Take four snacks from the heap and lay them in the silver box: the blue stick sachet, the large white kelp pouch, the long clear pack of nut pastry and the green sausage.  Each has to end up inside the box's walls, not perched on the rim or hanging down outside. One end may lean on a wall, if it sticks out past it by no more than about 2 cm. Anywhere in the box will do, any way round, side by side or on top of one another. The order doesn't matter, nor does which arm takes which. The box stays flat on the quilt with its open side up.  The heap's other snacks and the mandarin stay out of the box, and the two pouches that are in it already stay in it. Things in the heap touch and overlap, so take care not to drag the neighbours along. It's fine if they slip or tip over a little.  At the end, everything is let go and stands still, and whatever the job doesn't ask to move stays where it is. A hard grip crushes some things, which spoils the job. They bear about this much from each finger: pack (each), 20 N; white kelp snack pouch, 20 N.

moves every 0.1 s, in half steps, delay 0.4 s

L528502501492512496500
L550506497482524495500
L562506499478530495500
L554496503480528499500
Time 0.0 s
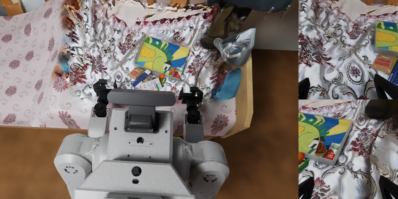C572 R562794368504538593600500496089e551779210 L439787377504534594600503495089e437779217

L554500505480528501500
L558500503480530501500
L554500503480530505500
L552502505482528507500
L554502507482530509500
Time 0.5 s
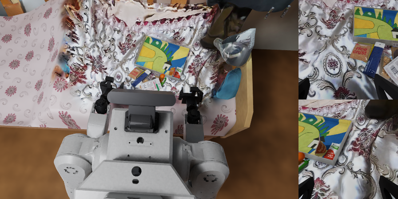C572 R562794368504538593600500496089e551779210 L452790376522548585597497476090e430781222

L554504505483530511500e313460632
L550502507485530515500
L552510505483534521500e255396711
L564520501478542529500e261370753
L578530496474550535500e279346790
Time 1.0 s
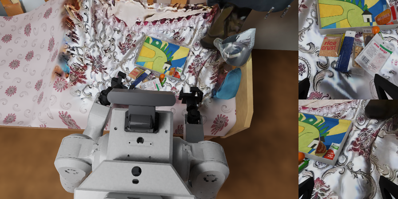C572 R562794368504538593600500496089e551779210 L469791375542562566587493451090e417783238

L572532502476552543500e303324821
L570542502475556551500e328300845
L572554502475560561500e357278866
L572566502476564569500e384256889
L566576507480564575500e411242895
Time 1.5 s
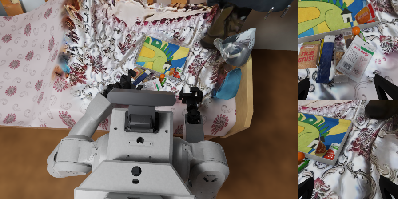C572 R562794368504538593600500496089e551779210 L484789375552566554576492436090e394777261

L557586509482564581500e433226898
L545592514484562585500e451214893
L521594517486556583500e453214871
L505600524490554585500e467214856
L491606528493550587500e476216840
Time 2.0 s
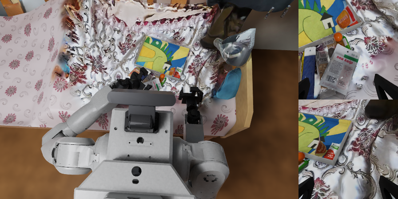C572 R562794368504538593600500496089e551779210 L499787375558569543565493424090e386771282

L476608535495546586500e485218821
L462610540496544584500e492224803
L452608545500540584500e499232782
L443606551502536582500e506242764
L435604555504534580500e511254744
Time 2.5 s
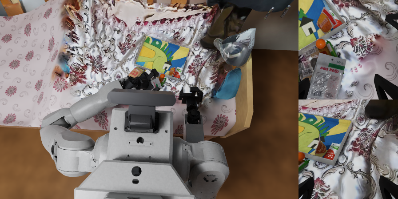C572 R562794368504538593600500496089e551779210 L510788372559573534554495416090e385764299

L429596560506530574500e514268722
L423588562506524570500e512286696
L419576564507520564500e511304670
L419566564507516556500e508324646
L421554562509512550500e506344622
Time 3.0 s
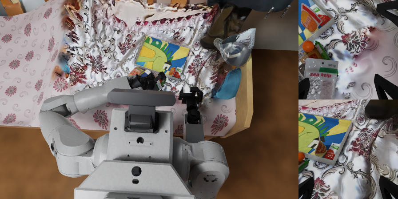C572 R562794368504538593600500496089e551779210 L517794370554580525543499410090e386753318

L427540560508508542500e505368600
L437528555508506534500e504390578
L448516549507502526500e503416558
L464504540507500516500e502440540
L485494529504500508500e503468522
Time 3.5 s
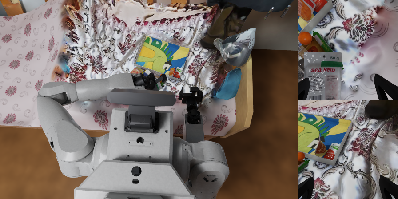C572 R562794368504538593600500496089e551779210 L513801371542588521535506407090e386740332

L501490514
L508494504
L504500496
L504500496
L504500496
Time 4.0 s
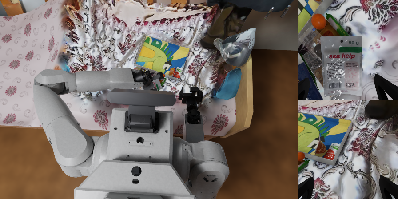C572 R562794368504538593600500496089e551779210 L505805378531592524533513406090e386727341

L504500498
hold
hold
hold
hold
L506526506
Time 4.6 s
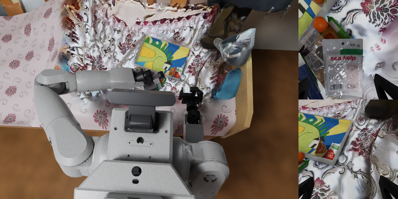C572 R562794368504538593600500496089e551779210 L506804379531592524533513406090e387727341

L511548509498500498500
L513556511
L506534502
L510522503
L510522505
L512524507
L508522506e512520493
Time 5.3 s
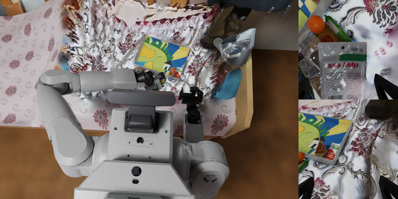C572 R562794368504538593600500496089e551779210 L507812380531592523533513406090e390730342

L506520502e508522492
L504520498496500498500
L504516500
L504514506
L506512508
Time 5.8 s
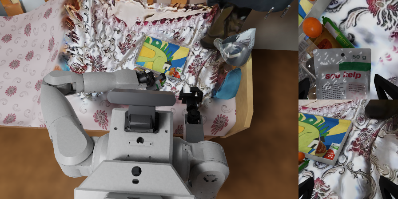C572 R562794368504538593600500496089e551779210 L510816382532592524532513406090e393732342

L504508504
Le502510494
Le500508494
hold
hold
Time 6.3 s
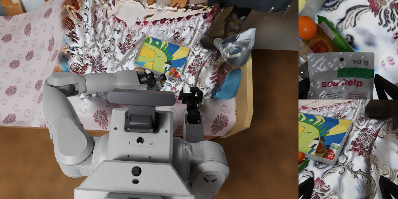C572 R562794368504538593600500496089e551779210 L511820382532592522533511406090e395735341

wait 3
L496502500500500500495
L494504498500500500495
L496502498500500500495
L498500500500500500495
L498500500500500500495
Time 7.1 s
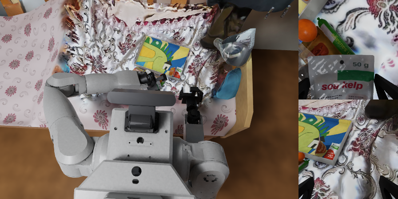C572 R562794368504538593600500496089e551779210 L512820382533592522532511406088e395736341

L500500500500500500495
L500500500500500500495
hold
L500500500500500500507
hold
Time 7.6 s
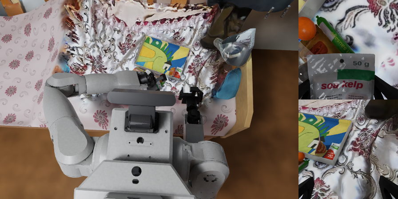C572 R562794368504538593600500496089e551779210 L511820382532592522532511406080e394736341

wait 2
L494470502
L488440505
L490442533500492500500
L502452570502486500500
L502474568502486500500
L519490555498488500500
L533498556498486500500
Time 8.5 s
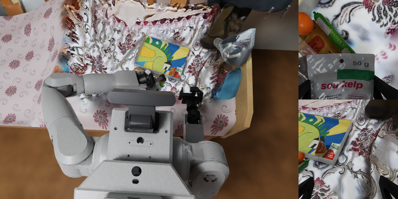C572 R562794368504538593600500496089e551779210 L509816380532593520533509406078e393735341

L541500560498486498500e556496533
L543500558498486498500e558488535
L539500562498486500500
L540492572500486500500
L542492570500486498500
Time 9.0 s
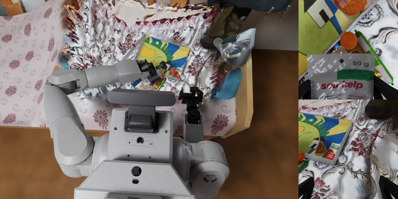C572 R562794368504538593600500496089e551779210 L511811398529593524545509411078e399733344

L540496566498486498500
L539500560498486500500e566484529
L539500560498486500500e570480528
L544490570500486500500
L544488570500486498500
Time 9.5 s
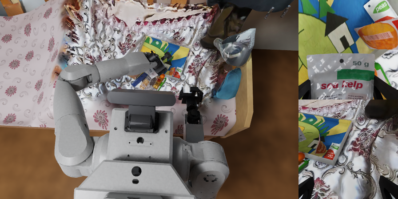C572 R562794368504538593600500496089e551779210 L520812413526593525556507417078e413733350

L541504562498486498500
L537516554498486498500
L534518546500488500500
L530512530500492498500e558494505
L521518515
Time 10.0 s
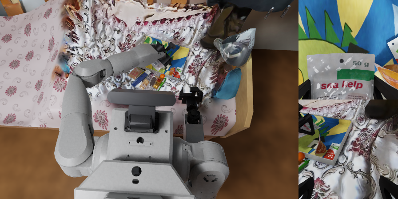C572 R562794368504538593600500496089e551779210 L527813429522594527566505425078e429732355

L512522503498498500500
L506520506
L504518506
L504516504
L502514502
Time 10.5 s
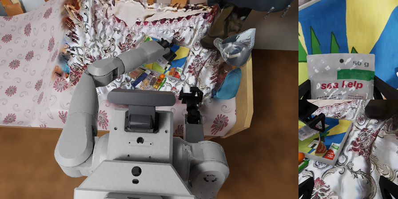C572 R562794368504538593600500496089e551779210 L533818437521594527572504430078e443732356

L504514502
L508514500
L508512500
L506504500
L504500500
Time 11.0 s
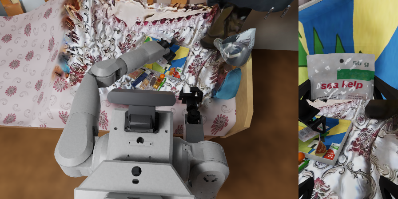C572 R562794368504538593600500496089e551779210 L532821439520594528573504432078e446733355

Le502508496
hold
hold
hold
hold
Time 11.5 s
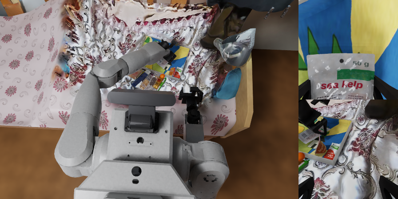C572 R562794368504538593600500496089e551779210 L533824439520594528573505431078e448734355

hold
hold
L500498500500498500514
L500494500500498500512
L491462488500500500508
L483430477
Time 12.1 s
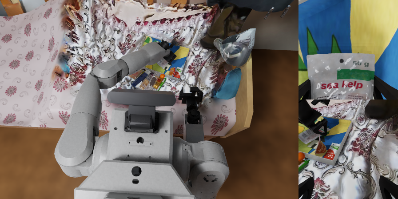C572 R562794368504538593600500496089e551779210 L533824439520594528573505431078e447734354

L464434466498500496500
L440454469
L430472466500498498500
L432488458e406476499
L435504447498500498500e412474497
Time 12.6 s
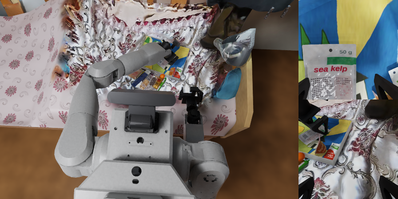C572 R562794368504538593600500496089e551779210 L534816433522594526572503431090e440734354

L435500451498502498500
L438484465
L438494457500498496500
L436500455
L433504451498498498500e425486474
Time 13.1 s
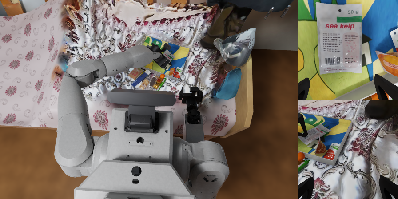C572 R562794368504538593600500496089e551779210 L519812422523594525572501431090e418730353

L435506449e427486474
L435502451498500498500
L438496457
L436498457500498496500
L437500453
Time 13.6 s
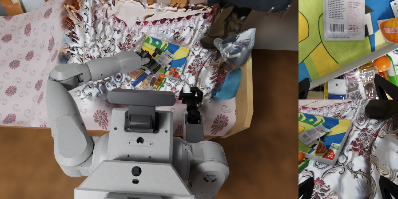C572 R562794368504538593600500496089e551779210 L506810411526593525572498431090e400729348

L435500453498500498500
L435504449
L441504453498500498500
L458500472e460504462
L467502476e468506466
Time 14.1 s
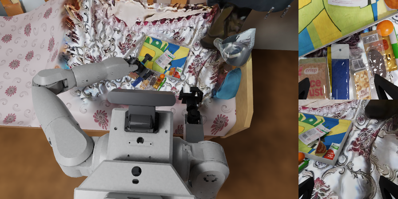C572 R562794368504538593600500496089e551779210 L492808400528593524572496431090e384726339

L471504474
L474504469498500498500
L479500479
L477500489
L483502489
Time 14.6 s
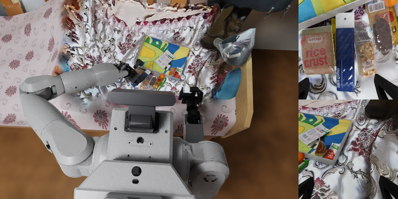C572 R562794368504538593600500496089e551779210 L480809391529593523572495431090e373725330

L485502489
L487502487
L487502489
L487502489
L494502492e491506486
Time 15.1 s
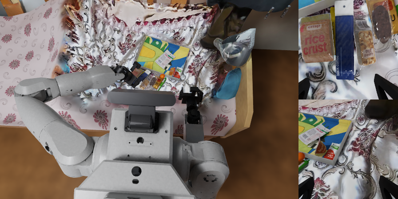C572 R562794368504538593600500496089e551779210 L476809388530593523572494431090e369724327

L498502496e495508490
L498504496
L498502496
hold
hold
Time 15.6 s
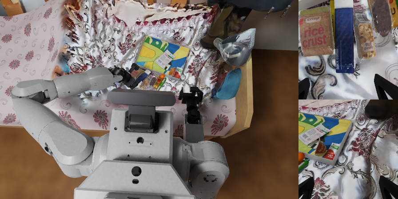C572 R562794368504538593600500496089e551779210 L474809385530593523572494431090e367724325

L504522502500500498460
L508540502498500496460
L510546501498500498473
L512542497498500500493
L514530501
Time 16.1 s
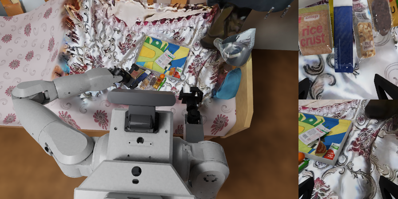C572 R562794368504538593600500496089e551779210 L474810385531592523572493431083e367725324

L514522503e514524499
L510518503e512522495
L506520500
L506520498
L508516502
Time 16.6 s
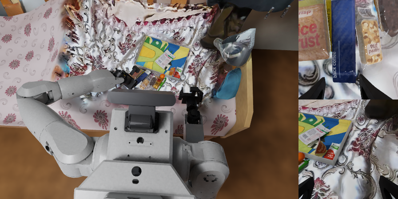C572 R562794368504538593600500496089e551779210 L475818386531592522572492431047e369728325

L508516502
L506512500
L504506498
hold
hold
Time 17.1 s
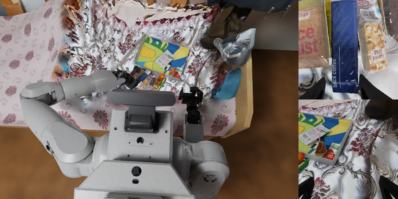C572 R562794368504538593600500496089e551779210 L477821387531592522572492431047e372731325

hold
L502506500500500498495
L504508498500500498495
L502508498498500500492
L502504498498500500492
L502502500500500500492
L502500500500500500492
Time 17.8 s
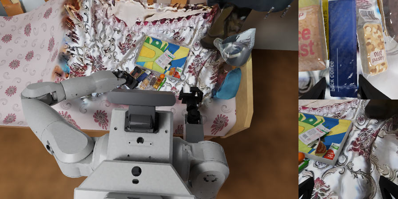C572 R562794368504538593600500496089e551779210 L477822387532592522572492431045e372732325

L500500500500500500495
L500500500500500500495
L502464502500500500506
L502430506
L512434529502494500500
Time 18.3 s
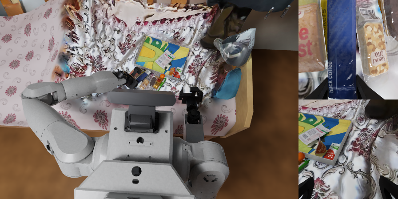C572 R562794368504538593600500496089e551779210 L477824387532592522572492431035e372732325

L514450571508486502500
L512472583508484504500
L520486543504492500500
L522494541504494500500
L521500555504490500500e536498534
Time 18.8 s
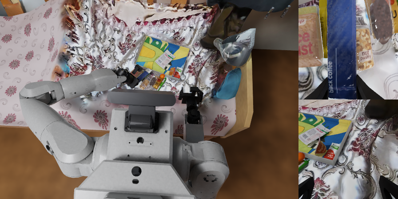C572 R562794368504538593600500496089e551779210 L479815389531593522574491433035e372730326

L518502577506484502500e544498540
L517492559506490502500
L525488557506492500500
L525494563506488500500
L520500577506484502500
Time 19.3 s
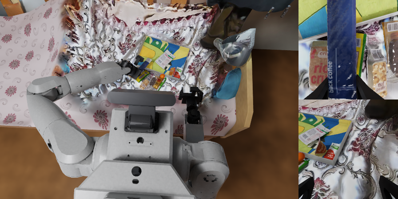C572 R562794368504538593600500496089e551779210 L482814403527592528580495441035e379731332

L519498553504490502500
L523502549504492500500
L525508557504490500500e548500530
L516512567506486502500e552500529
L519502555506490502500
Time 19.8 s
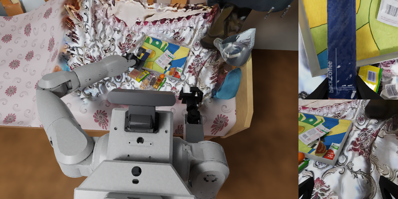C572 R562794368504538593600500496089e551779210 L486814418521591535586499450035e389733339

L516512531504494500500
L509524516
L503526510
L500520508
L502520502500498502500
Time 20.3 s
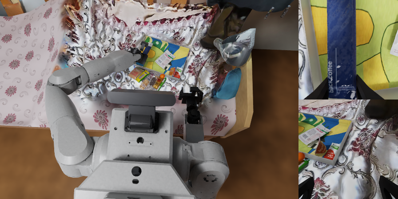C572 R562794368504538593600500496089e551779210 L490817431517590540590502457035e399734344

L500518504
L504514506
L504514504
L502514504502498500500
L500510504
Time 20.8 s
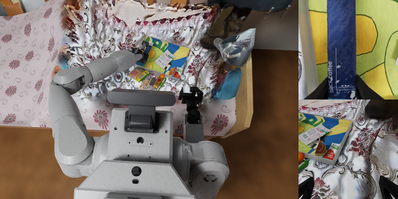C572 R562794368504538593600500496089e551779210 L490821434517590541591502458035e403736345

L502506500
hold
hold
hold
L500496502500500500518
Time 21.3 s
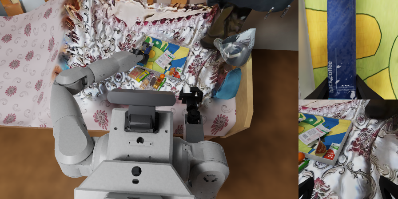C572 R562794368504538593600500496089e551779210 L491824434516589542591502459035e405737345

L498494500500500500518
L493462484500500500511
L486432467
L485434447498504500500
L477448447500506504500
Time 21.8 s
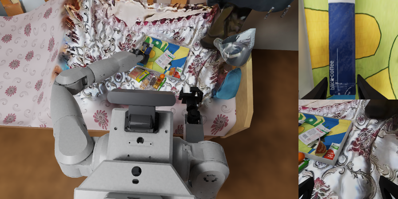C572 R562794368504538593600500496089e551779210 L491824434516589542591502459041e405737345

L479464443498508504500
L487482435498508504500
L492494426498506504500
L492502422498506504500
L494508418496508502500
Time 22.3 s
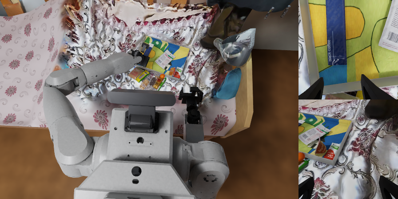C572 R562794368504538593600500496089e551779210 L490813425516590541590503457052e396734343

L496508420496508504500
L490504424498506504500
L492502424498506504500
L494504422498506504500
L494506428498506502500
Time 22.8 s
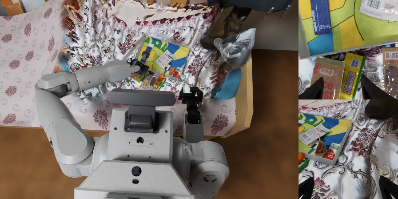C572 R562794368504538593600500496089e551779210 L489810408517590539587505451052e387733338

L495504452
L492504462498504502500
L492502468
L494500468500502504500
L498500470
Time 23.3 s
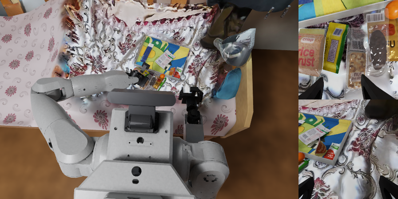C572 R562794368504538593600500496089e551779210 L488811388516592537584507446052e381733333

L499504474
L497504478498502500500
L495502482
L495502484
L497502484500502502500
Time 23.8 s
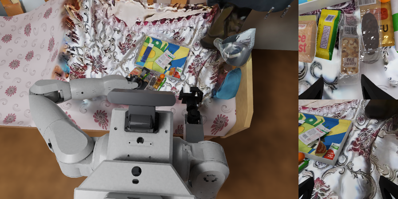C572 R562794368504538593600500496089e551779210 L487811382515592537583509444052e379734331

L497502484
L495502488
L496500496
L496500500
hold
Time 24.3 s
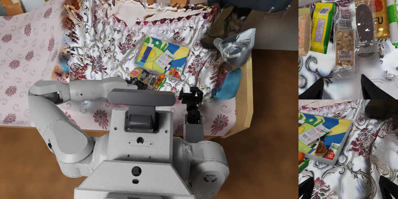C572 R562794368504538593600500496089e551779210 L487811377515592536582509443052e378734329

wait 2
L500526508498502500505
L505546514498502500505
L503552516
L508530504e511524489
L510520501e509524487
L508524502
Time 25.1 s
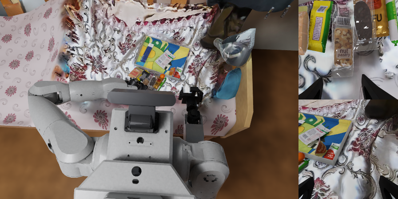C572 R562794368504538593600500496089e551779210 L487812377515592536581509442054e378734329

L506530502
L504522508
L506516506
L506516504500502498500
L506516502e505516490
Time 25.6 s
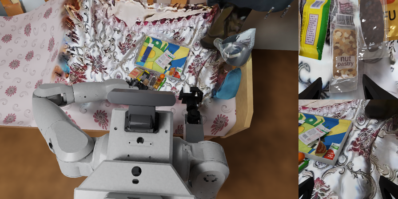C572 R562794368504538593600500496089e551779210 L487821380514592536581510443056e381739328

L504516502e507518490
L504518498
L504510498
L504504498
hold
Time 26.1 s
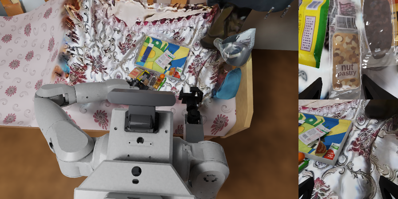C572 R562794368504538593600500496089e551779210 L488825381515592536581510442056e382741328

hold
L502500500498500500495
L500500500498500500495
L500502500500500500495
L502500498500500500495
L502500500500500500495
L502500500500500500495
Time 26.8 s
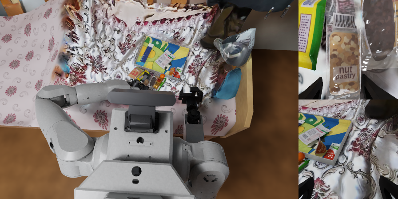C572 R562794368504538593600500496089e551779210 L488827381515592536581509442054e383743327

L500500500500500500495
L498500500500500500495
L498500500500500500495
L500500500500500500495
L500500500500500500495
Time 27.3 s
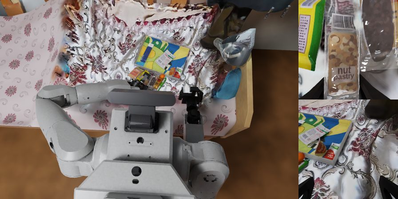C572 R562794368504538593600500496089e551779210 L489827381515592536581509442043e383743327

hold
hold
hold
hold
hold
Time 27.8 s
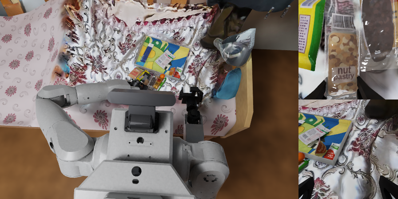C572 R562794368504538593600500496089e551779210 L489827381515592536581509442036e383743327

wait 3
L498494502500496500495
L496490504500492500507
L494476504500484500500
L494464506500478500500
L504438508502488498500
L507422514502496496500
L512440539504500496500
L518462571506500496500e516468541
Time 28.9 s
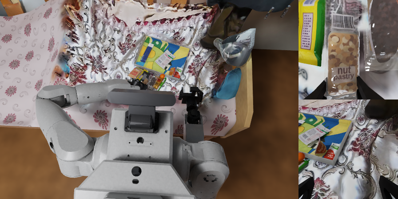C572 R562794368504538593600500496089e551779210 L488824382512593536585509449036e383743327

L516478583508498498500e526470547
L519482555
L525484555506500496500
L527498559504500494500
L524502573
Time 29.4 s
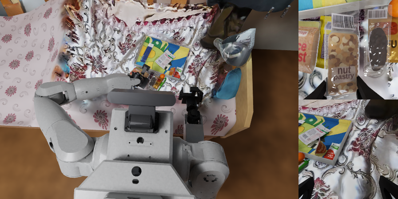C572 R562794368504538593600500496089e551779210 L489813387513592537587507452036e383739330

L517500551502500498500e525488527
L521492555504500496500e525486527
L528488567506500494500
L524496579506498496500
L521496553
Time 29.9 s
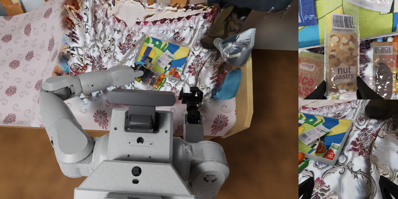C572 R562794368504538593600500496089e551779210 L494814403515591539588506453036e391737337

L523500551504500496500
L527510557506500496500
L521518561506498498500
L520510547
L513518525
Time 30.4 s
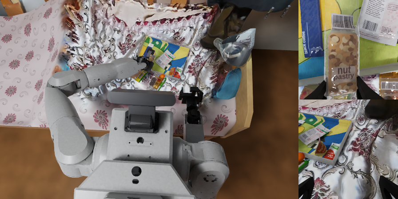C572 R562794368504538593600500496089e551779210 L499814417518589542588504453036e398736343

L509524512502502498500
L504526506
L500522506
L502516506e510518491
L504514504e510518491
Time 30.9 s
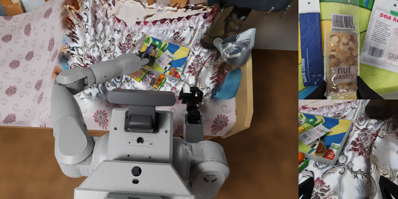C572 R562794368504538593600500496089e551779210 L503817428520587544588503453036e406737345

L506520498
L504518498
L504514502
L504506504
L504502502
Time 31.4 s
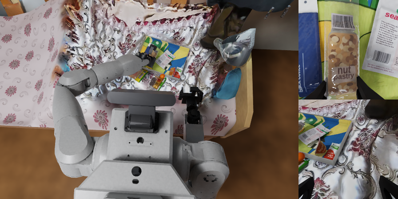C572 R562794368504538593600500496089e551779210 L503822429521587545588503453036e408740345

hold
hold
hold
L502496500500500498514
L500496500500500498513
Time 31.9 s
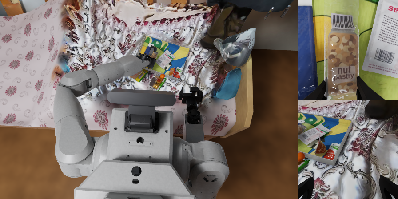C572 R562794368504538593600500496089e551779210 L503825429521587545588503453036e409741344

L489464483500500500508
L482432465
L487426435496502500500
L488434425494502502500
L502464418494502502500
L514488419494504500500
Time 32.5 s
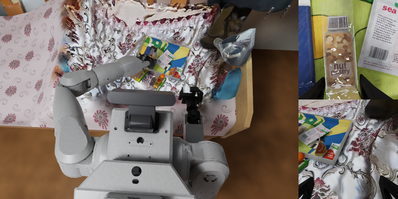C572 R562794368504538593600500496089e551779210 L504821426522587544588502452048e407740344

L520500421494504500500
L520506419492502502500
L522504421494502502500
L520504425494502500500e496498498
L512504453e496488506
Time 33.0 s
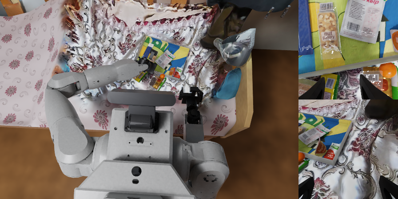C572 R562794368504538593600500496089e551779210 L503809412521588542587502452048e397738341

L510502453496504502500
L512490455
L517490443498500500500
L515498449
L508504460496502500500
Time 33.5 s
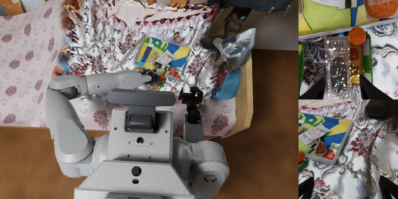C572 R562794368504538593600500496089e551779210 L509812390521591535586500449048e397740339

L506504464e502498504
L508502466496502502500e505484514
L508498470
L509488487
L508486496
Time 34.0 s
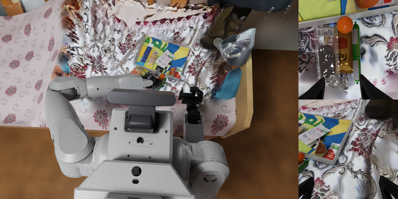C572 R562794368504538593600500496089e551779210 L511810382520592535586500449048e396740338

L506492492
L505496486
L505496484
L505496486498502502500
L504494496
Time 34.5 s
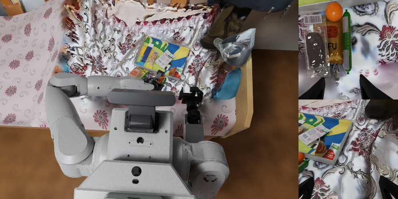C572 R562794368504538593600500496089e551779210 L513811375520592533586500449048e397736342

L502492504
L500494504
hold
hold
L502522506500500500482
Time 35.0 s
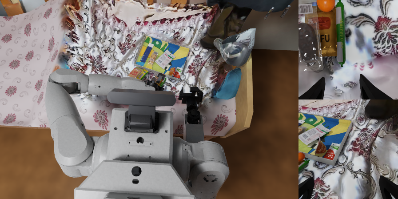C572 R562794368504538593600500496089e551779210 L513812371519593531585500448048e399733345

L507540512500500500482
L507546514500500500492e511550473
L504544504e506558466
L504542494
L504536494
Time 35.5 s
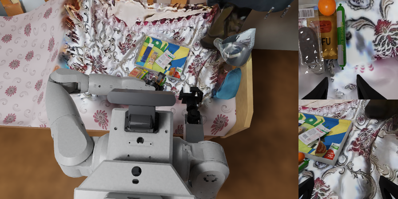C572 R562794368504538593600500496089e551779210 L514811372519593532585500447039e399732345

L502526500
L506514506e505530480
L506510506e503534474
L502520500
L497532486
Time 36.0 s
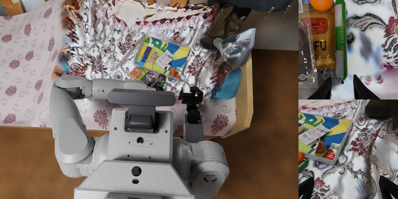C572 R562794368504538593600500496089e551779210 L515822374519593531585500448030e401742340

L500520494
L502504500e501514490
L502500498e499512490
hold
L500506494
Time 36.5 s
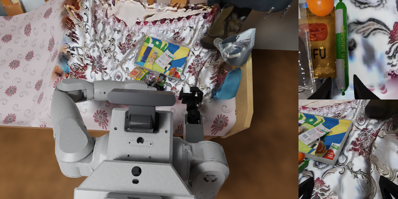C572 R562794368504538593600500496089e551779210 L516824376519593532585500448030e402746338

L500506494
hold
hold
hold
L500500500500500500495
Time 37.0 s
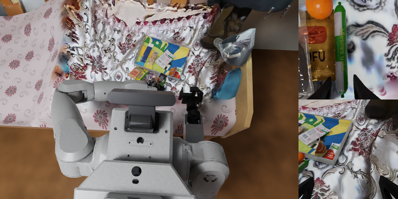C572 R562794368504538593600500496089e551779210 L516824377520592533585500448030e403747337

L500500500500500500495
L500500500500500500492
L500500500500500500492
L500500500500500500492
L500500502500500500492
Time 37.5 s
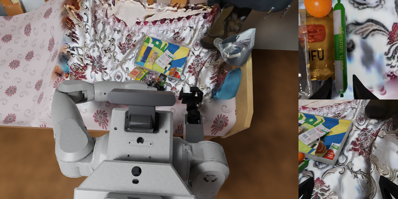C572 R562794368504538593600500496089e551779210 L516824376520593532585500447027e403747336

L500500500500500500493
L498500500500500500494
L500500500500500500495
L500500502500500500495
L500468500500500500506
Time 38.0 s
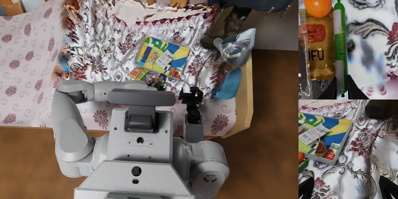C572 R562794368504538593600500496089e551779210 L516824376520593532585500447014e403747336

L498438500
L505420526504504498500
L509414560508508496500
L506444584510508495500
L505474586510506497500
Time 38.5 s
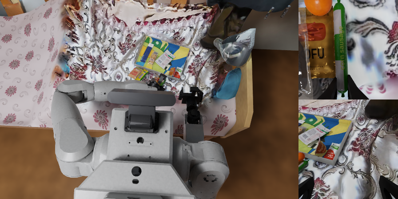C572 R562794368504538593600500496089e551779210 L516823375519593531585500448014e403747337

L502494580508506500500
L508502570504506500500
L514498569506508498500
L514496571506508498500
L512492577508506498500
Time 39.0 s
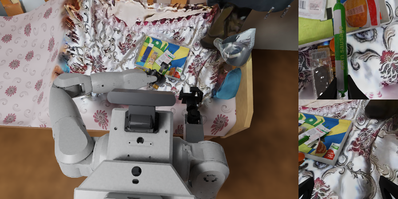C572 R562794368504538593600500496089e551779210 L518809391524591535582501443014e402739342

L510494582508506498500
L510494576506506498500
L510504572506508500500
L509512566506508500500
L509514558506506500500
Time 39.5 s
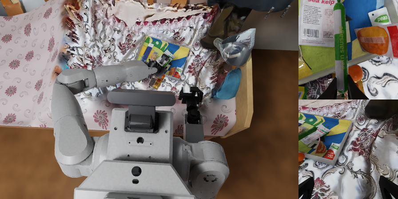C572 R562794368504538593600500496089e551779210 L520810407528589536578501437014e407736347

L510508542506504498500e524508503
L507512526e518518495
L507520510
L506530498
L504528496
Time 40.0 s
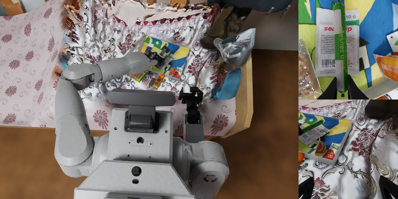C572 R562794368504538593600500496089e551779210 L521813423530587538574504433014e414734351

L504518502
L504512506
L504512506
L504510504e508516492
L504508502e506518492
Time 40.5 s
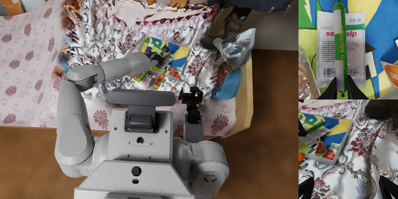C572 R562794368504538593600500496089e551779210 L522818425531587539573504432014e417736350

L504506500
L504508494
L504502496
hold
hold
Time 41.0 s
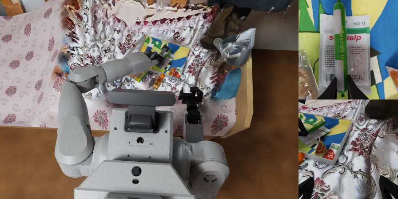C572 R562794368504538593600500496089e551779210 L522819428532586541574505433014e418738349

hold
L500498500500502500519
L500496500500502500519
L485466485500500500512
L472436469
L464410458
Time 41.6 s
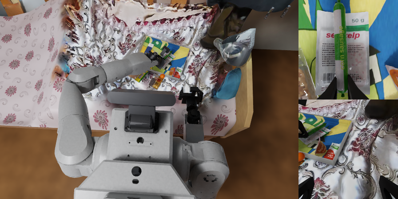C572 R562794368504538593600500496089e551779210 L522820427532586540574504433014e418739349

L452400468
L450404471
L456412466
L475448477e460464500
L490482493e482474505
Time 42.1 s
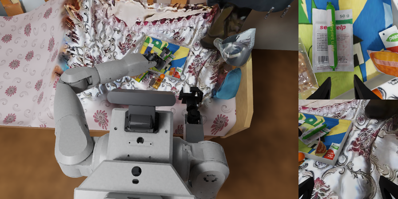C572 R562794368504538593600500496089e551779210 L520808418533587538572503431031e410736348

L498496506
L500496504
hold
hold
hold
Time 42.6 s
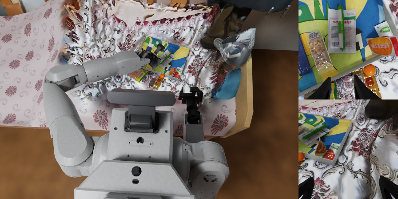C572 R562794368504538593600500496089e551779210 L512794414532587539573504432031e398729347

hold
hold
hold
hold
hold
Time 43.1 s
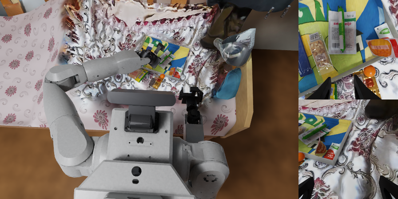C572 R562794368504538593600500496089e551779210 L512794414532586539573504432031e398729347

hold
hold
hold
hold
hold
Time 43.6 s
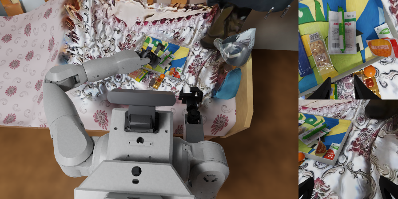C572 R562794368504538593600500496089e551779210 L512794414532586539573504432031e398729347

done
